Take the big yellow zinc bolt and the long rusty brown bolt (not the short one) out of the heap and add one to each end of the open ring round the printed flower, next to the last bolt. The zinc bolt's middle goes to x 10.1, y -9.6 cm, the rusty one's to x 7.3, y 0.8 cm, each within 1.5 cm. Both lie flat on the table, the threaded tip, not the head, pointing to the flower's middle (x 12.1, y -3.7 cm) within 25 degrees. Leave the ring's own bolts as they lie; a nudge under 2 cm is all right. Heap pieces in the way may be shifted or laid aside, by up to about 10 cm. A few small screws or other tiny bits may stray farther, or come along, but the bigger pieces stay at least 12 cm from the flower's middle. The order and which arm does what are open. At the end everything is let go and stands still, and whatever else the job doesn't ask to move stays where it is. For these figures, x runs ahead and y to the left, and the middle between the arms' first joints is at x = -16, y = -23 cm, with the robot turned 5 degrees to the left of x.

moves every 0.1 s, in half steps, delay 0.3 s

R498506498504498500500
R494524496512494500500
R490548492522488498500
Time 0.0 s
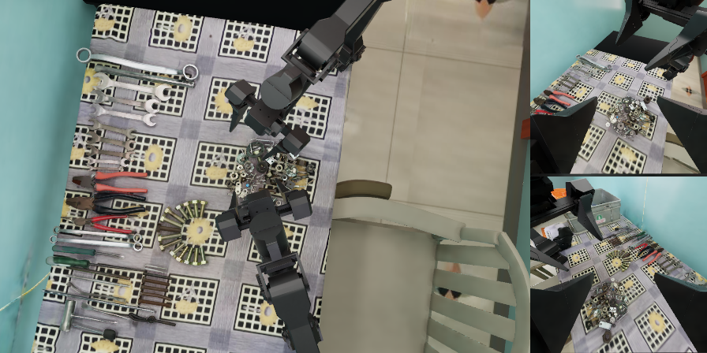C585 R492760285448561441425500566086 L496762264477562575596500529085

R488574490534480493500
R486592490542472491500
R488606494546466489500
R490616498546462485500
R496622504546458481500
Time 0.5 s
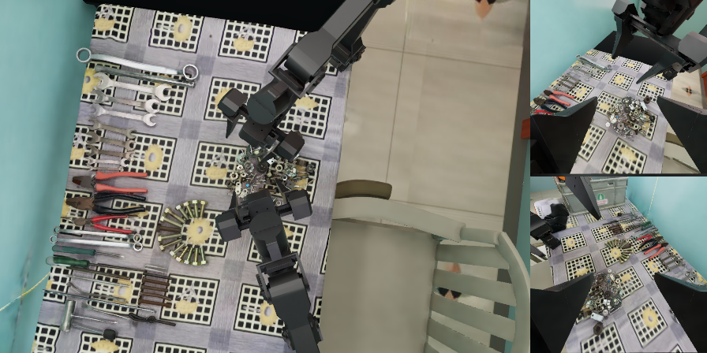C585 R489772284456573448418491557086 L496762264477562575596500529085

R502622512544454477500
R508616518539454473500
R512608522533456471500
R516596522525458471500
R518582522519462474500
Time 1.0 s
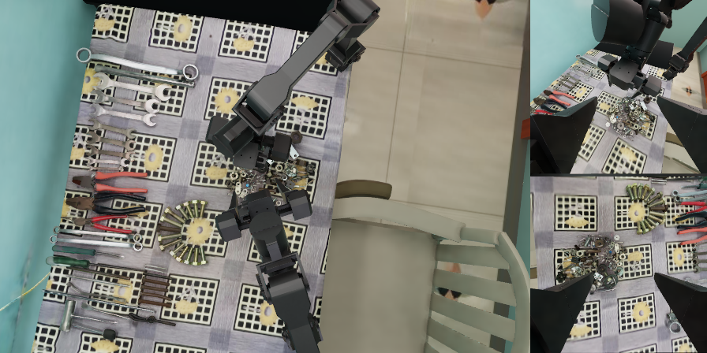C585 R489801286485594470402491520086 L496763264477562575596500529085

R516564520514470478500
R514546518510478482500
R510526510506488488500
R502508502502496496500
hold
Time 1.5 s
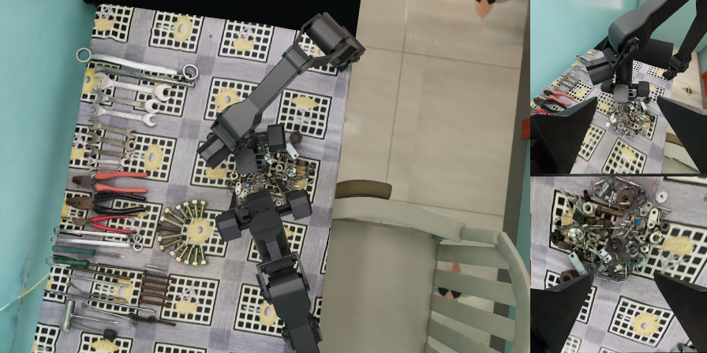C585 R493822291514598489402513488086 L496763264477562575596500529085

hold
hold
hold
R502510498500500500466
R504522500500500498466
R504528500500502498480
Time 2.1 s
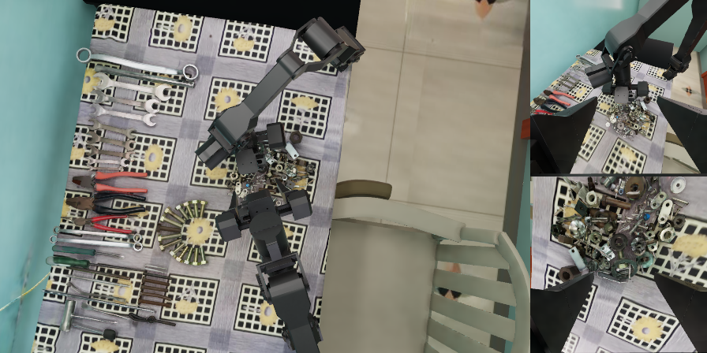C585 R494824292518598491403517485086 L496763264477562575596500529085

R500526500
R500524500500500500506
R502520500
R502514500
R500510500
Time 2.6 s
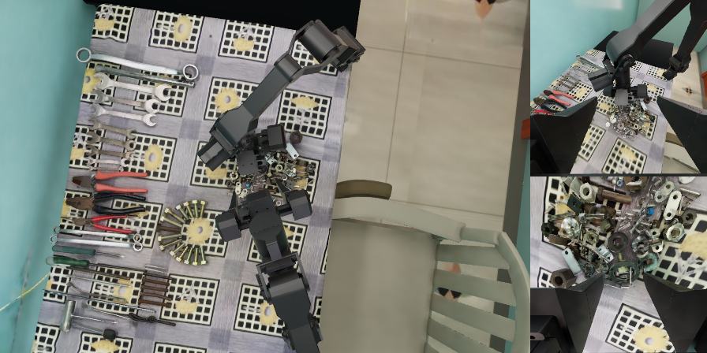C585 R494830292519598491403517486052 L496763264477562575596500529085

R498508500
hold
R502502500500500500489
R502500500500500500489
R500500500500500500491
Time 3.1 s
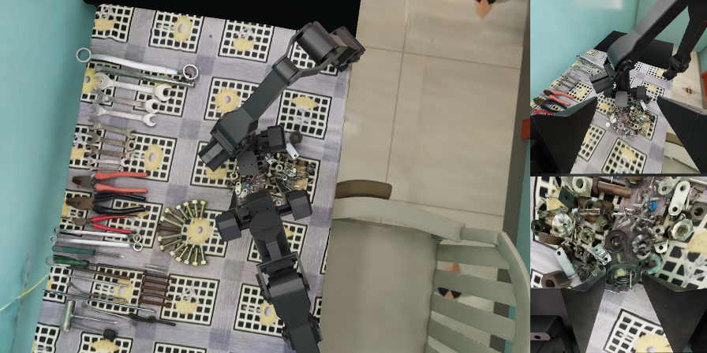C585 R494833292519598491403517486050 L496763264477562575596500529085

R500500500500500500493
R500500500500500500493
R500500500500500500493
R500488500
R498476502
R500470500
R500470500
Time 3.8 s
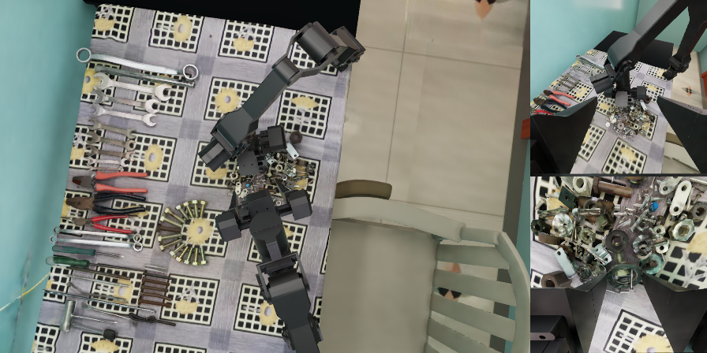C585 R494832292519598491403517486046 L496763264477562575596500529085

R502470500
R500470500
R500482500
R500494500
hold
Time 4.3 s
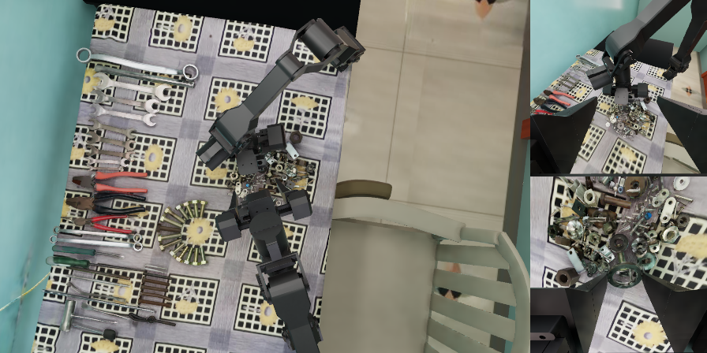C585 R494826292519598491403517486046 L496763264477562575596500529085

hold
hold
hold
R484504522506500508490
R451512573520500522490
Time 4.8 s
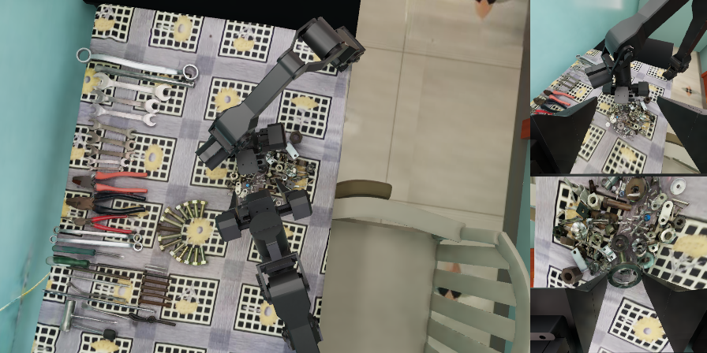C585 R494824292519598491403517486046 L496763264477562575596500529085

R430518615533500531504
R442512603529498527500
R473504551514500514500
R494500510
hold
hold
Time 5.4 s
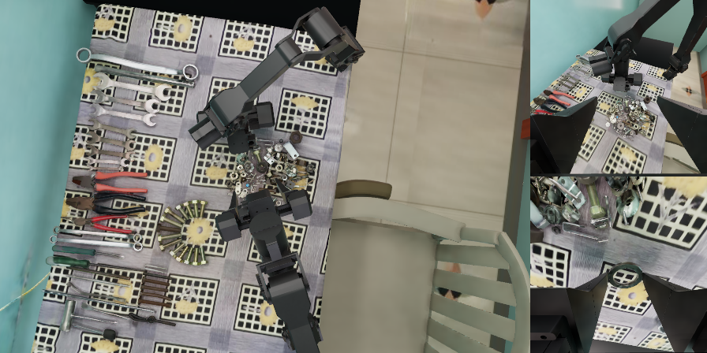C585 R483826310502600508401503487045 L496763264477562575596500529085

hold
R500504496
R502510492
R502514492
R502512492
R502512494
R502512494
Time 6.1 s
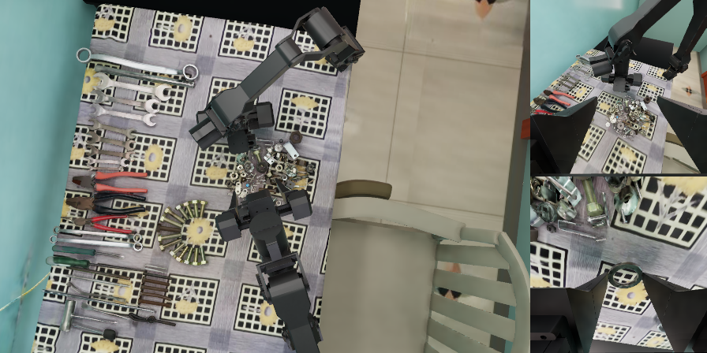C585 R483827310501600509401502487045 L496763264477562575596500529085

R502510496
R502508496
R502508496
R502510494
R500510496
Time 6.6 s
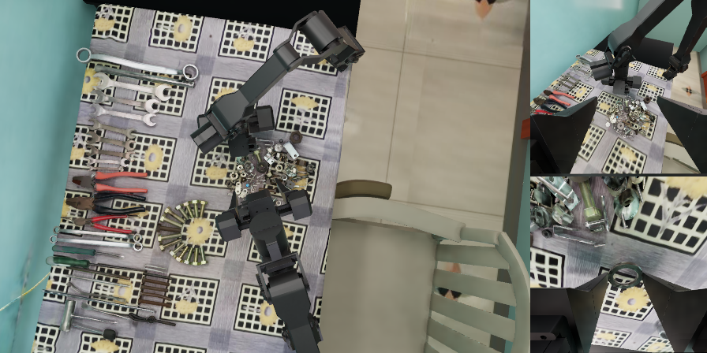C585 R483830308501600509401502487045 L496763264477562575596500529085

R502510494
R500508494
R502510496
R502508496
R502508496
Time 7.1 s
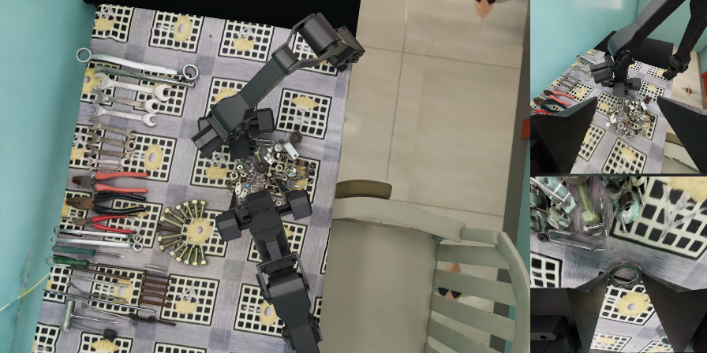C585 R483832307501600509401502487045 L496763264477562575596500529085

R502504498
hold
hold
hold
R500502502502500500514
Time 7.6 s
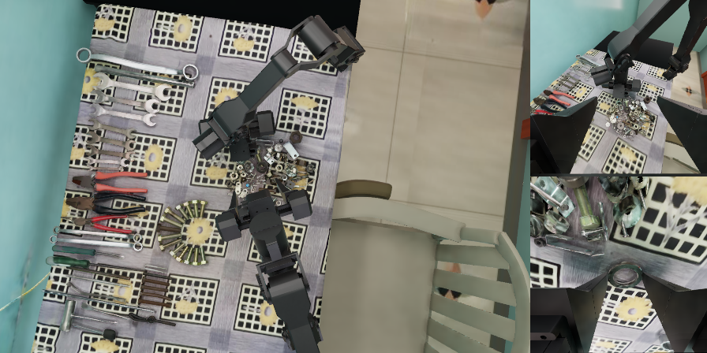C585 R484833306501600509401502487045 L496763264477562575596500529085

R500502500500500500509
R500502500500500500505
R500502500500500500495
R500500500500498500506
hold
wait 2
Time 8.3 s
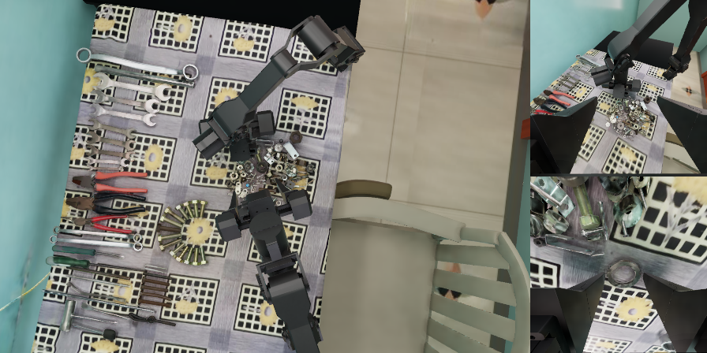C585 R484833306501600509401502487054 L496763264477562575596500529085

R500486498
R500474498
R498468498
R500470502
R500480500
R500492500
hold
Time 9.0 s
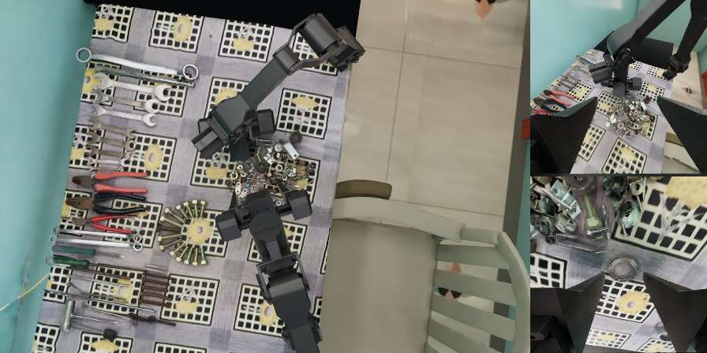C585 R484829306501600509401502486054 L496763264477562575596500529085

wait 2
R492486516500512502500
R479452556496540506500
R470412607492574512500
R483390644492596514500
R503390652492600514500
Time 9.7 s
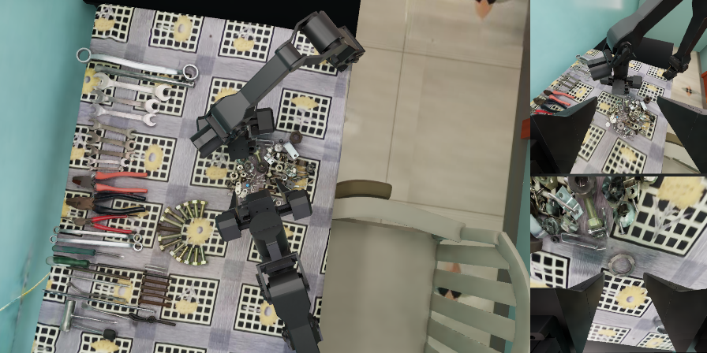C585 R482825308500600508400500492054 L496763264477562575596500529085

R519410630492588512500
R522442584494558508500
R511478534498524502500
R504496506
hold
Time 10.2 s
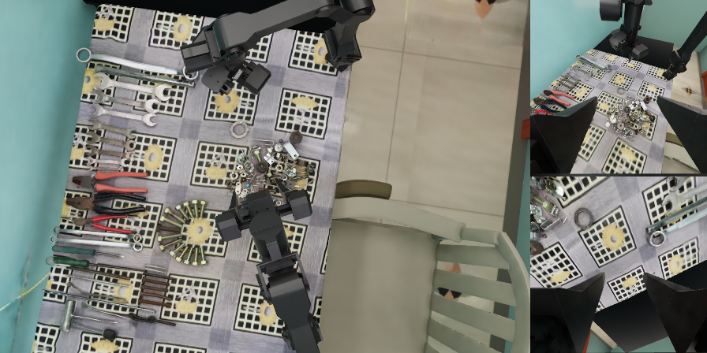C585 R481801340493600505422491562054 L496763264477562575596500529085

hold
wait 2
L500504502498498498500
L500516506496496492500
L500530512492490482500
L500548516487484474500
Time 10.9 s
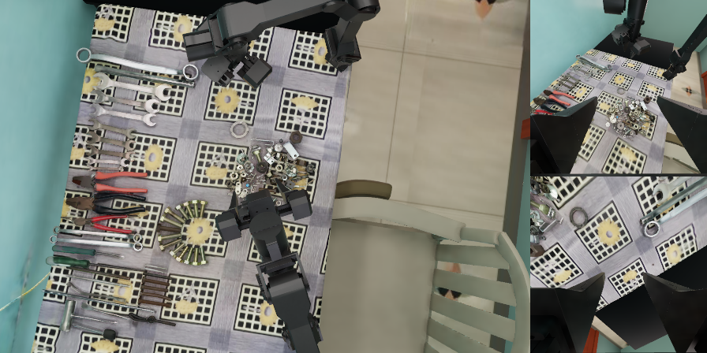C585 R482799342493600505426491567054 L496763264477563575596500529085

L500562518483478468500
L500574520479474464500
L502582518475468460500
L504590516471462459500
L506594512469458461500
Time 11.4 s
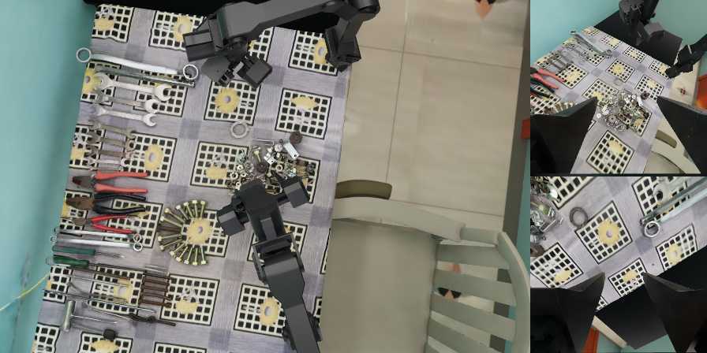C585 R482799342493600505426491567054 L496772266481572567591488540085

L508596508467456463500
L510596502467454467500
L512594496467452471500
L512588492465454475500
L512580488468456481500
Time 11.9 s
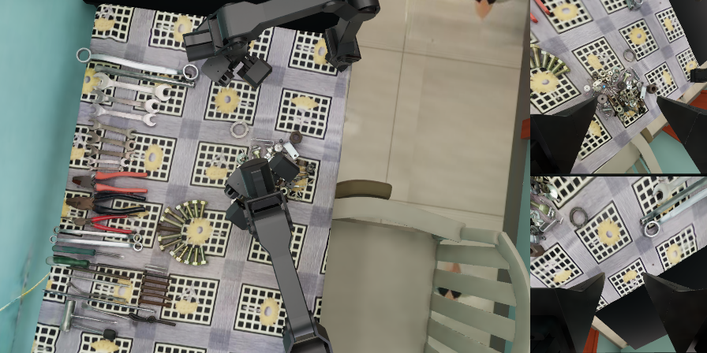C585 R482799342493600505426491567054 L498797269491593536561477575085

L512570486470460485500
L512560488474466489500
L510548490478470492500
L506536490484478496500
L504520494490488498500
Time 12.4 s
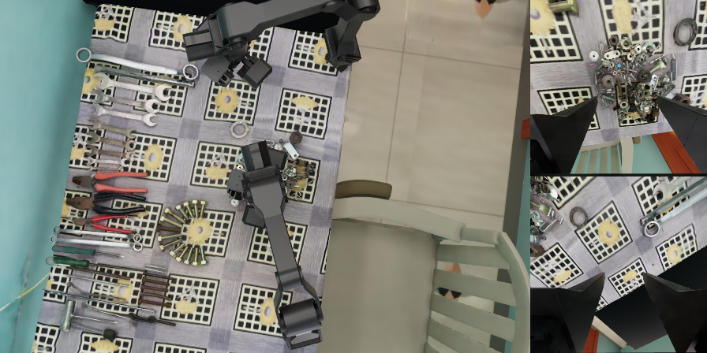C585 R482799342493600505426491567054 L501817266499600506525494597085

L502506498
hold
hold
hold
hold
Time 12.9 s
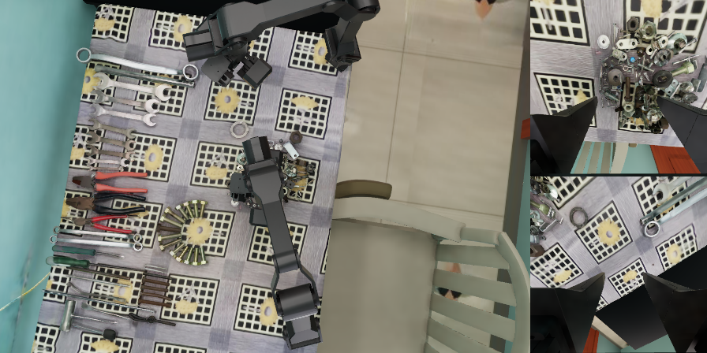C585 R482799342493600505426491567054 L502824264501600496512504599085

L500506502500500500460
L498512504500500500460
L496518504500500500460
L498518504500500500465
L498516502500500500487
L498516502500500500494
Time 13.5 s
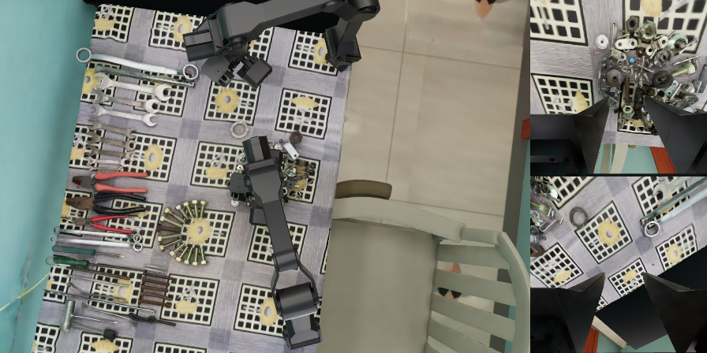C585 R482799342493600505426491567054 L502825265501600496512504599039

L500522502500500500506
L500530500
L500530500
L500522500
L500514500
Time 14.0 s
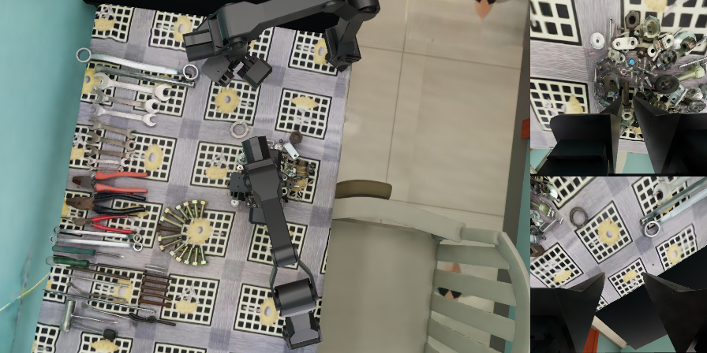C585 R482799342493600505426491567054 L502830265501600496512504599016

L500512500
L500508500
L500506498
L500502500500500500490
L500500500500500500490
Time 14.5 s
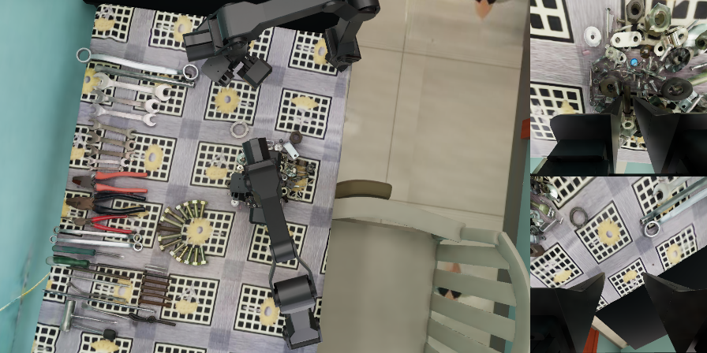C585 R482799342493600505426491567054 L501834265501600496512504599016

hold
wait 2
L500488500
L500476500
L500468502
L500476500
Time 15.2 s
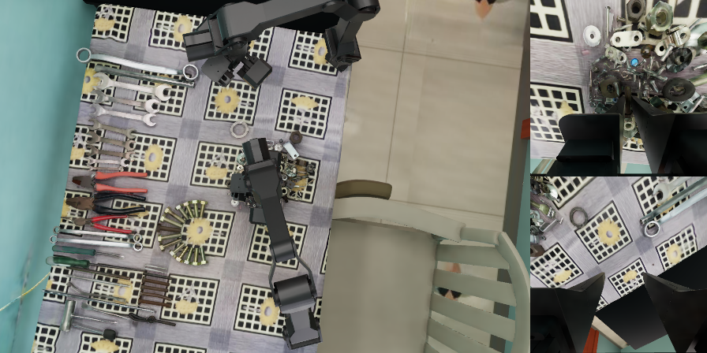C585 R482799342493600505426491567054 L501834265501600496512504599008

L500476502
L500474500
L500468500
L500474500
L500486502
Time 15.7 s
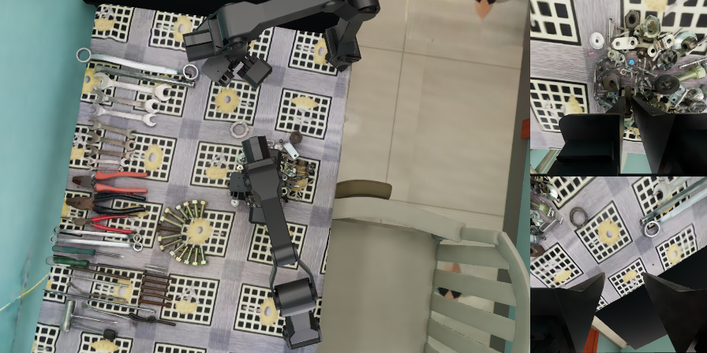C585 R482799342493600505426491567054 L501829265501600496512504599008

L500496502
hold
hold
hold
hold
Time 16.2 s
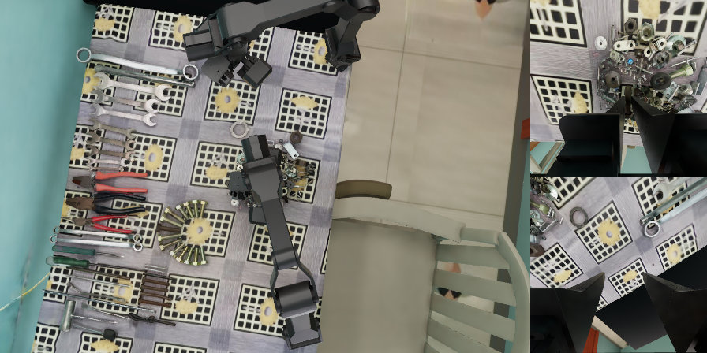C585 R482799342493600505426491567054 L501824265501600496512504599008

L498500500
L490500496500504500500
L484500490500508500500
L474502483500512500500
L466502479500516500500
L461502475500522500500
L457504469500524500500
L453504465500526500500
L451504461500528500500
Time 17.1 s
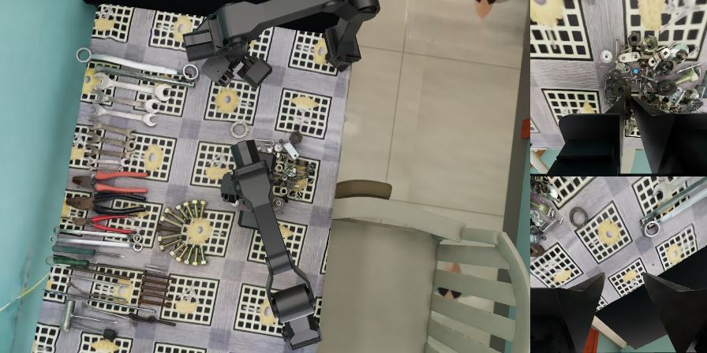C585 R482799342493600505426491567054 L496825262502600496521503598008

L449506455500530500500
L449506453500530500500
L451506451500532500500
L455504447500532500500
L457506447500532500500
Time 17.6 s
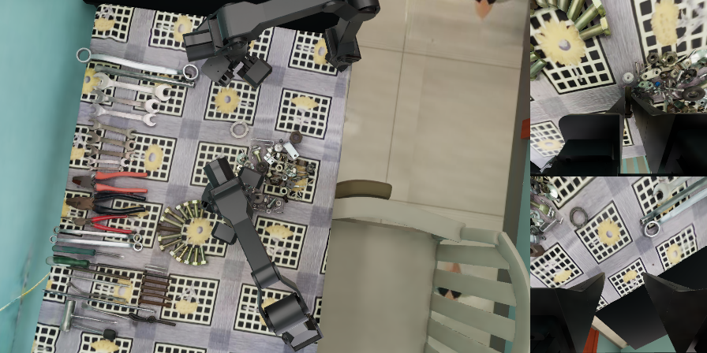C585 R482799342493600505426491567054 L484825253502600497544502590008

L461506447500530500500
L465506447500530500500
L469506449500530500500
L473506451500528500500
L477504454500524500500
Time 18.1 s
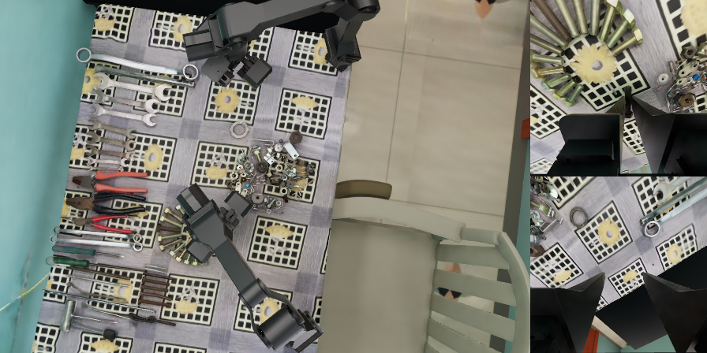C585 R482799342493600505426491567054 L473827240502600498566500575008

L481504458498522500500
L485504464500518500500
L487504472500514500500
L492504478500510498500
L496502488500508500500
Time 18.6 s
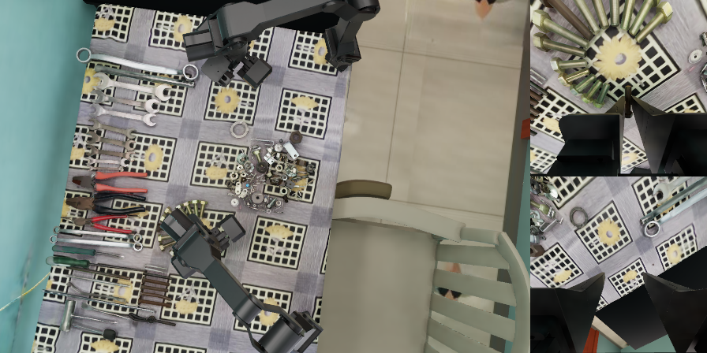C585 R482799342493600505426491567054 L467827229503600498581499559008

L500500494
hold
hold
hold
hold
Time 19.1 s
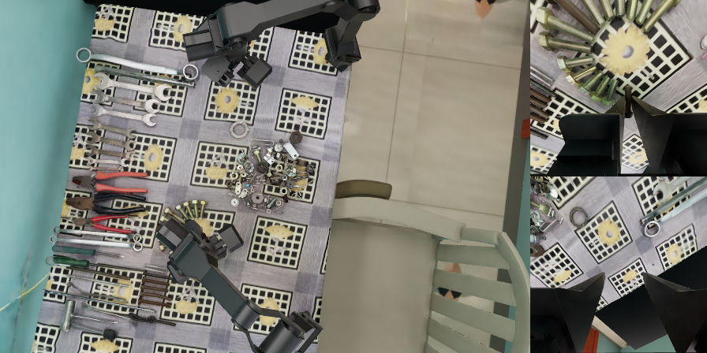C585 R482799342493600505426491567054 L465828225503600498585499553008

hold
L500506500
L500510498
L500512498
L498510498
L500510498
L500510498
L500510498
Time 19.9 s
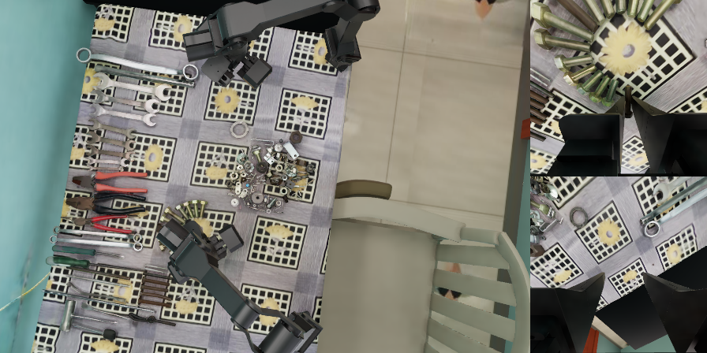C585 R482799342493600505426491567054 L465829225502600498585499553008

L498510498
L500510498
L500510498
L500510498
L500510498
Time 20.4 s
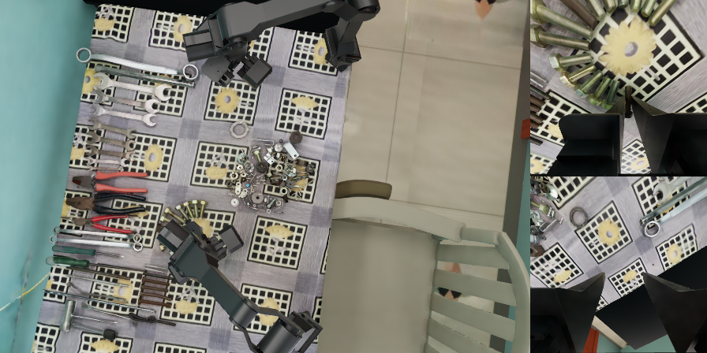C585 R482799342493600505426491567054 L465832224502600498585499553008

L500512498
L498508500
hold
hold
hold
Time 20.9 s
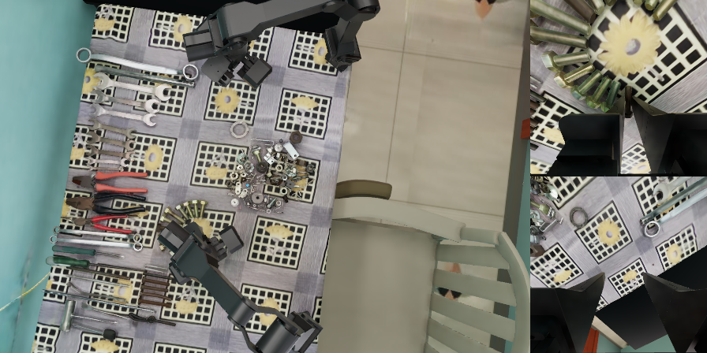C585 R482799342493600505426491567054 L465834224503600498585499553008

hold
hold
hold
L500498500500500500507
L500498500500500500507
L500500500500500500505
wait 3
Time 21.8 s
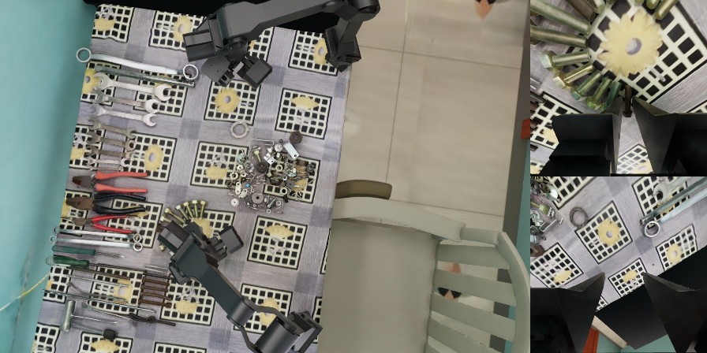C585 R482799342493600505426491567054 L465834224503600498585499553014

L500488500
L500476500
L500470500
L500470500
L500470500
L500474500
L502488500
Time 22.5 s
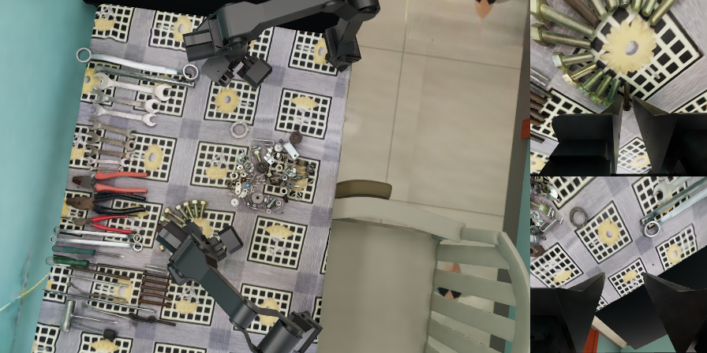C585 R482799342493600505426491567054 L465830224503600498585499553014

hold
hold
hold
hold
L500498514
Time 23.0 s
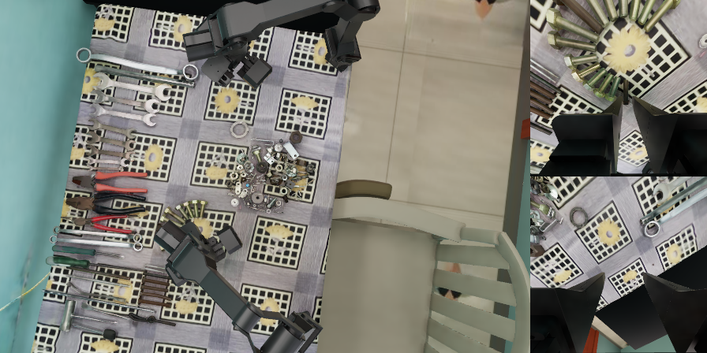C585 R482799342493600505426491567054 L465826224503600498585499553014

L501494554500504502500
L510490608502508504500
L527488653506510506500
L554490681508512506500
L584492690508514504500
L610498680508514502500
L619502654508512502500
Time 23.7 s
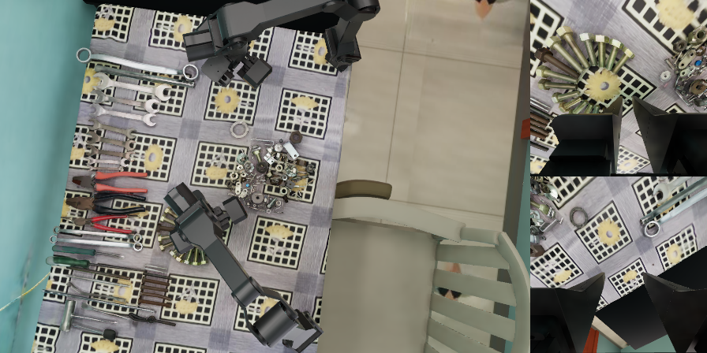C585 R482799342493600505426491567054 L469824247500600500588500547014

L608506614506510502500
L571504567
L529502525
L502500506
hold
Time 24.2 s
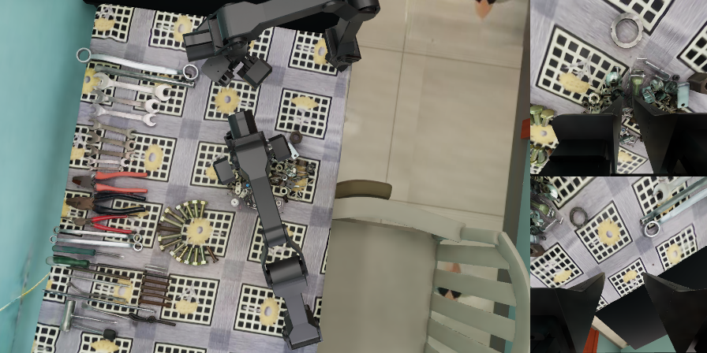C585 R482799342493600505426491567054 L494825284497600506593500538014

hold
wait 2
L502510504500500500506
L504518508502500500506
L504528506500500500505
L500530502
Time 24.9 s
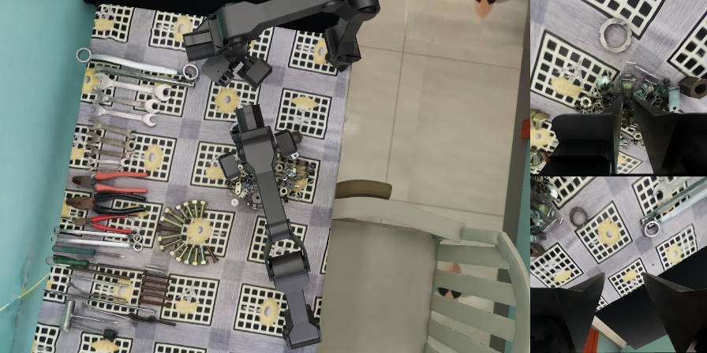C585 R482799342493600505426491567054 L496826286497600505593501538015

L500532498
L500522500
L502514500
L500506500
L500506498
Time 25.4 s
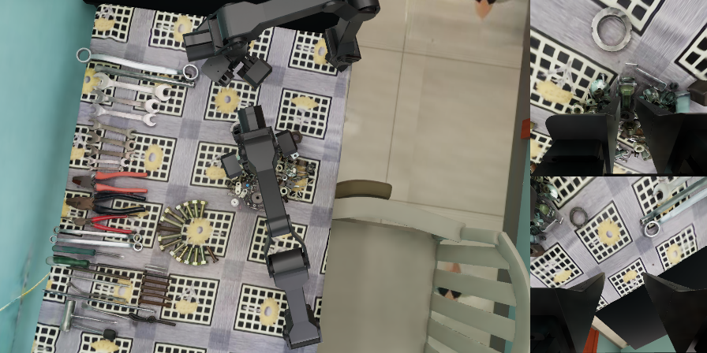C585 R482799342493600505426491567054 L496832287497600506593501538020

L500504498500500498487
L500500500500500498487
hold
hold
hold
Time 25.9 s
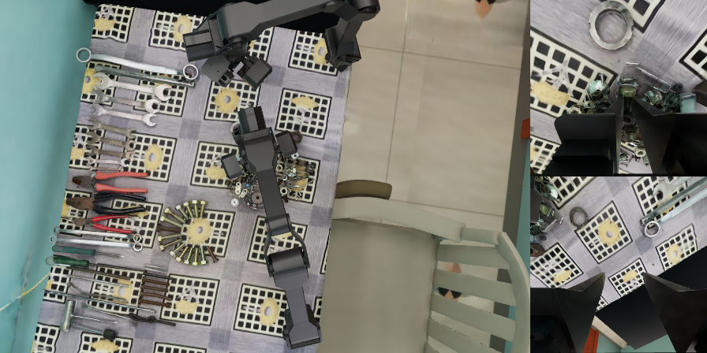C585 R482799342493600505426491567054 L496834287497600505593501538011

hold
L496494508
L492488518
L490484524
L492478516
L496474506
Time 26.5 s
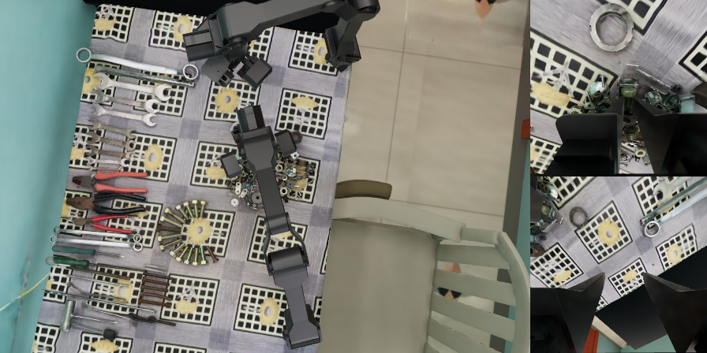C585 R482799342493600505426491567054 L496833288497600505593500538010

L500474502
L500474502
L498470502
L498472502
L500484502
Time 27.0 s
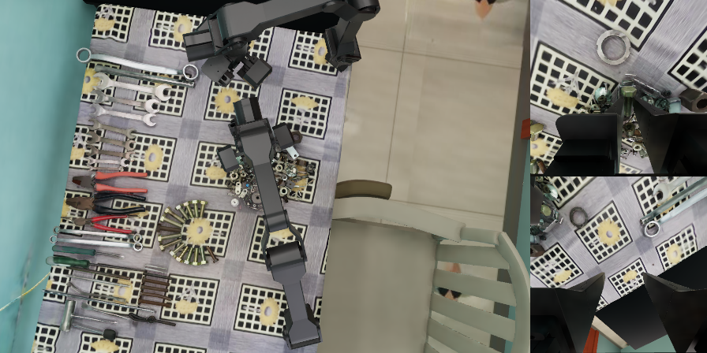C585 R482799342493600505426491567054 L495828291497600505592501538010

hold
hold
hold
hold
hold
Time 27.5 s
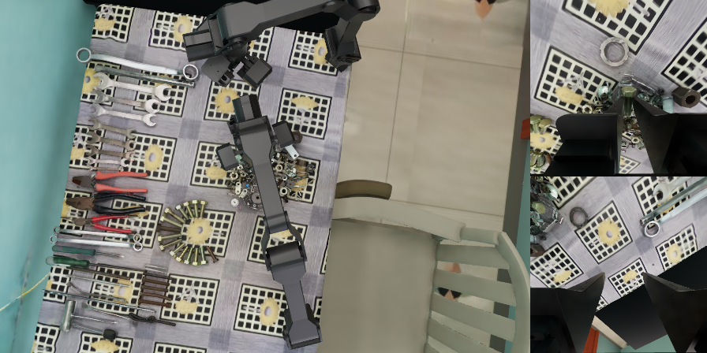C585 R482799342493600505426491567054 L494824291497600505593500538010

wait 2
L498500500
L492502494500504500500
L484500486500510500500
L476502480498518500500
L469502475498522500500
L463504469498526500500
L459504463498528500500
L457506459498532500500
L457506453498534500500
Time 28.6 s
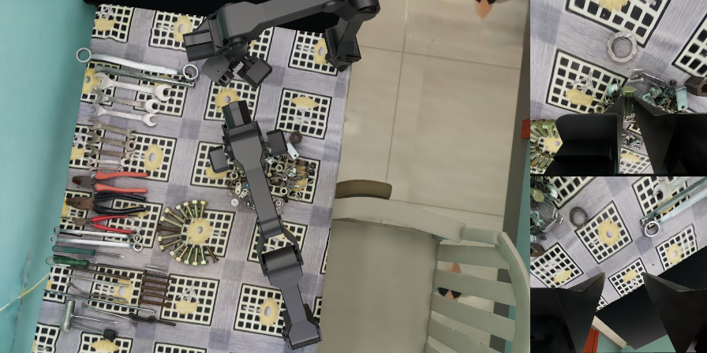C585 R482799342493600505426491567054 L489824287499600505597500526010

L457506451500536500500
L459508447500538500500
L461506445500538500500
L463506445500538498500
L467506445500536498500
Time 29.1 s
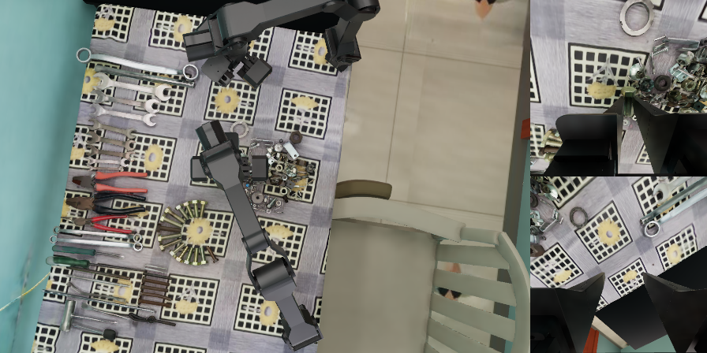C585 R482799342493600505426491567054 L479825276502600504600498497010

L471508447500536500500
L475508448502534500500
L481508452502530500500
L483506456502526500500
L487506462502524500500
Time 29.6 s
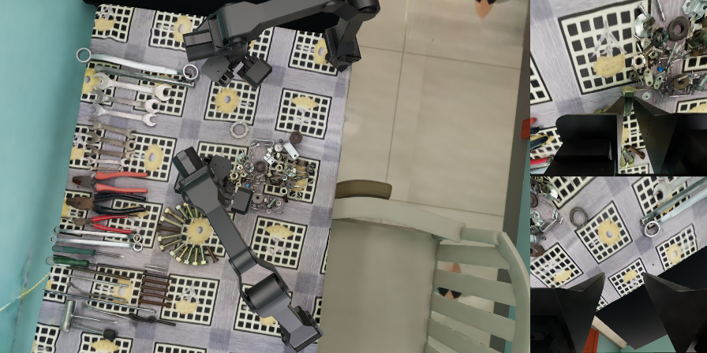C585 R482799342493600505426491567054 L470826262506600505594496466010

L489504470502520500500
L494504478500514500500
L496502488500508500500
L500500496
hold
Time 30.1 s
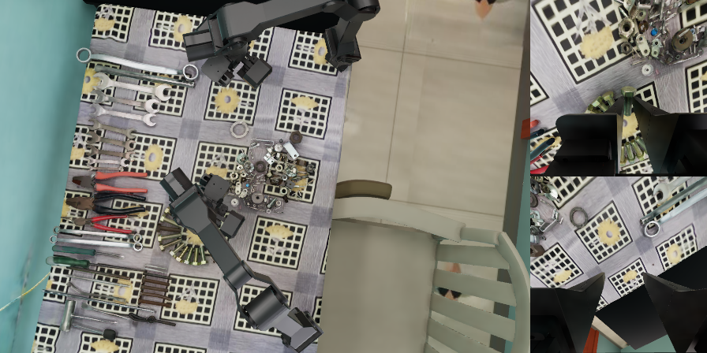C585 R482799342493600505426491567054 L467827254508600506585496447010

hold
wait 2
L500506500
L498512498
L500512498
L500510500
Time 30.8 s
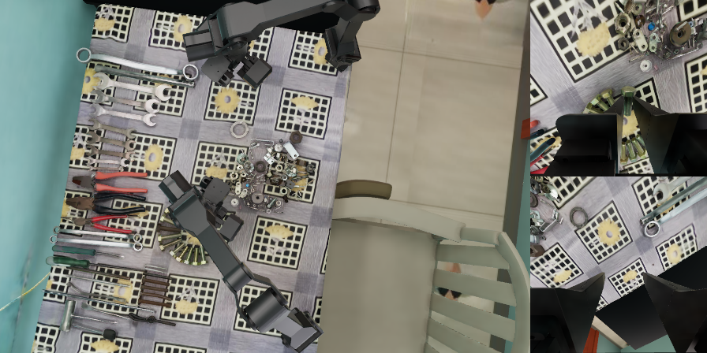C585 R482799342493600505426491567054 L466827252508600506583496445010

L500510500
L498510500
L498510498
L500510498
L500510500
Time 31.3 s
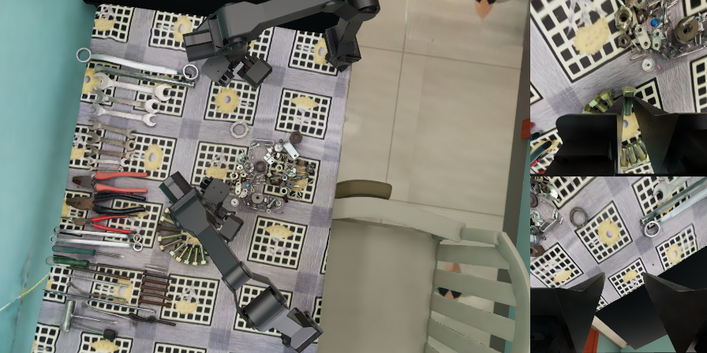C585 R482799342493600505426491567054 L466830252508600506583497445010

L498510500
L498510500
L500512498
L498510498
L500506500
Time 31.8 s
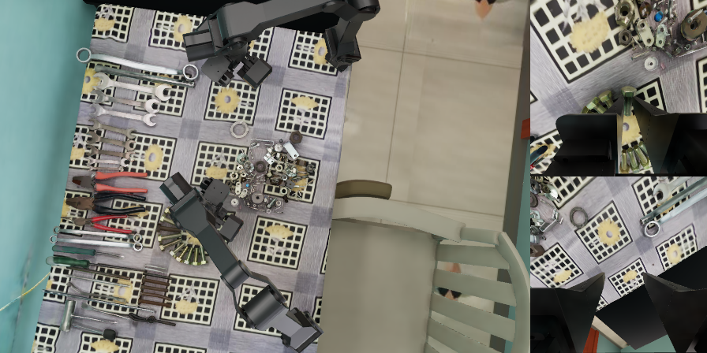C585 R482799342493600505426491567054 L466832252508600506583497445010

hold
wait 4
L500500500500500500507
L500500500500500500507
L500500500500500500505
hold
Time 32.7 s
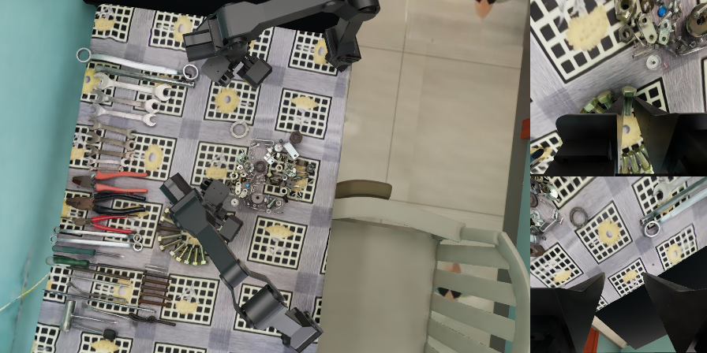C585 R482799342493600505426491567054 L466834251508600506583497445010

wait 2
L500488500
L500476500
L498468500
L500468500
L500470500
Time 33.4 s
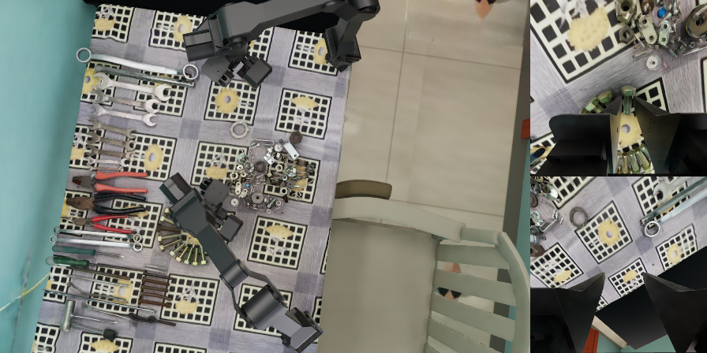C585 R482799342493600505426491567054 L466833252508600506583497445016

L500476500
L500476500500500500528
L500472500500500500528
L500468500500500500516
L500468500
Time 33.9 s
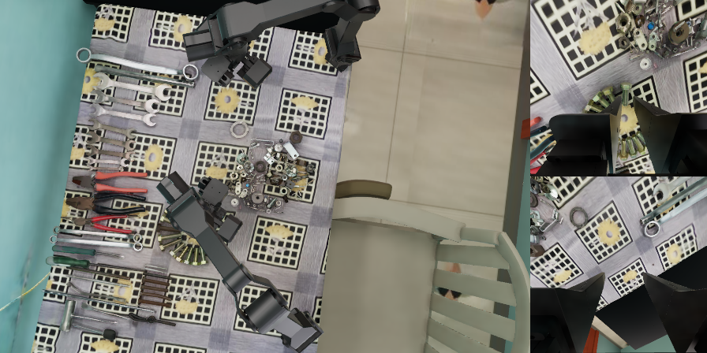C585 R482799342493600505426491567054 L466826252508600506583496445022

L500476500
L500488500
hold
hold
hold
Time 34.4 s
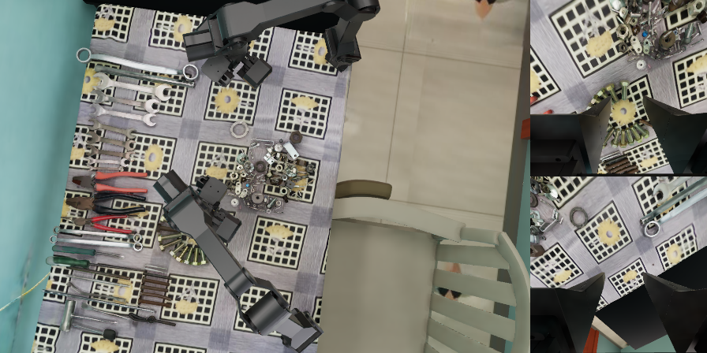C585 R482799342493600505426491567054 L465819252508600506583496445045

hold
hold
hold
hold
hold
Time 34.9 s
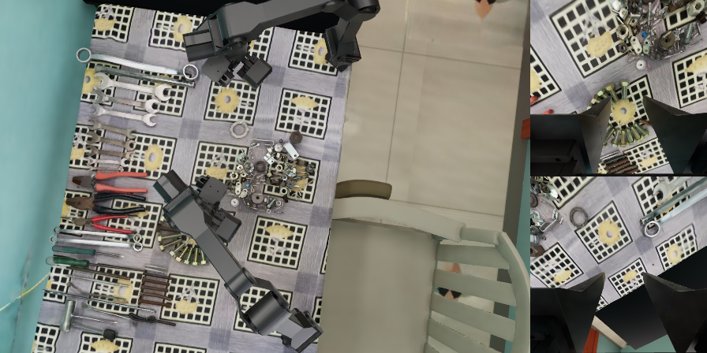C585 R482799342493600505426491567054 L465819252508600506583496445045

hold
hold
hold
hold
hold
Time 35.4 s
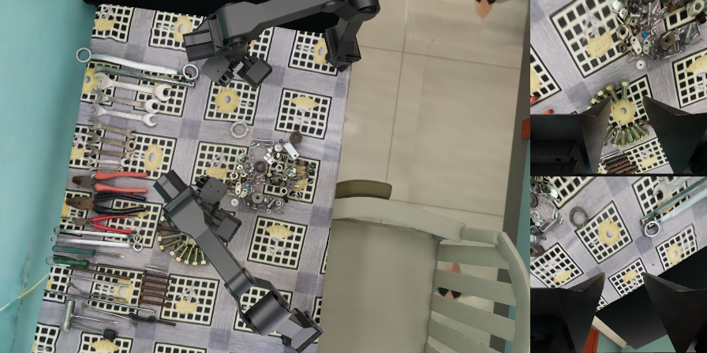C585 R482799342493600505426491567054 L465819252508600506583496445045

done
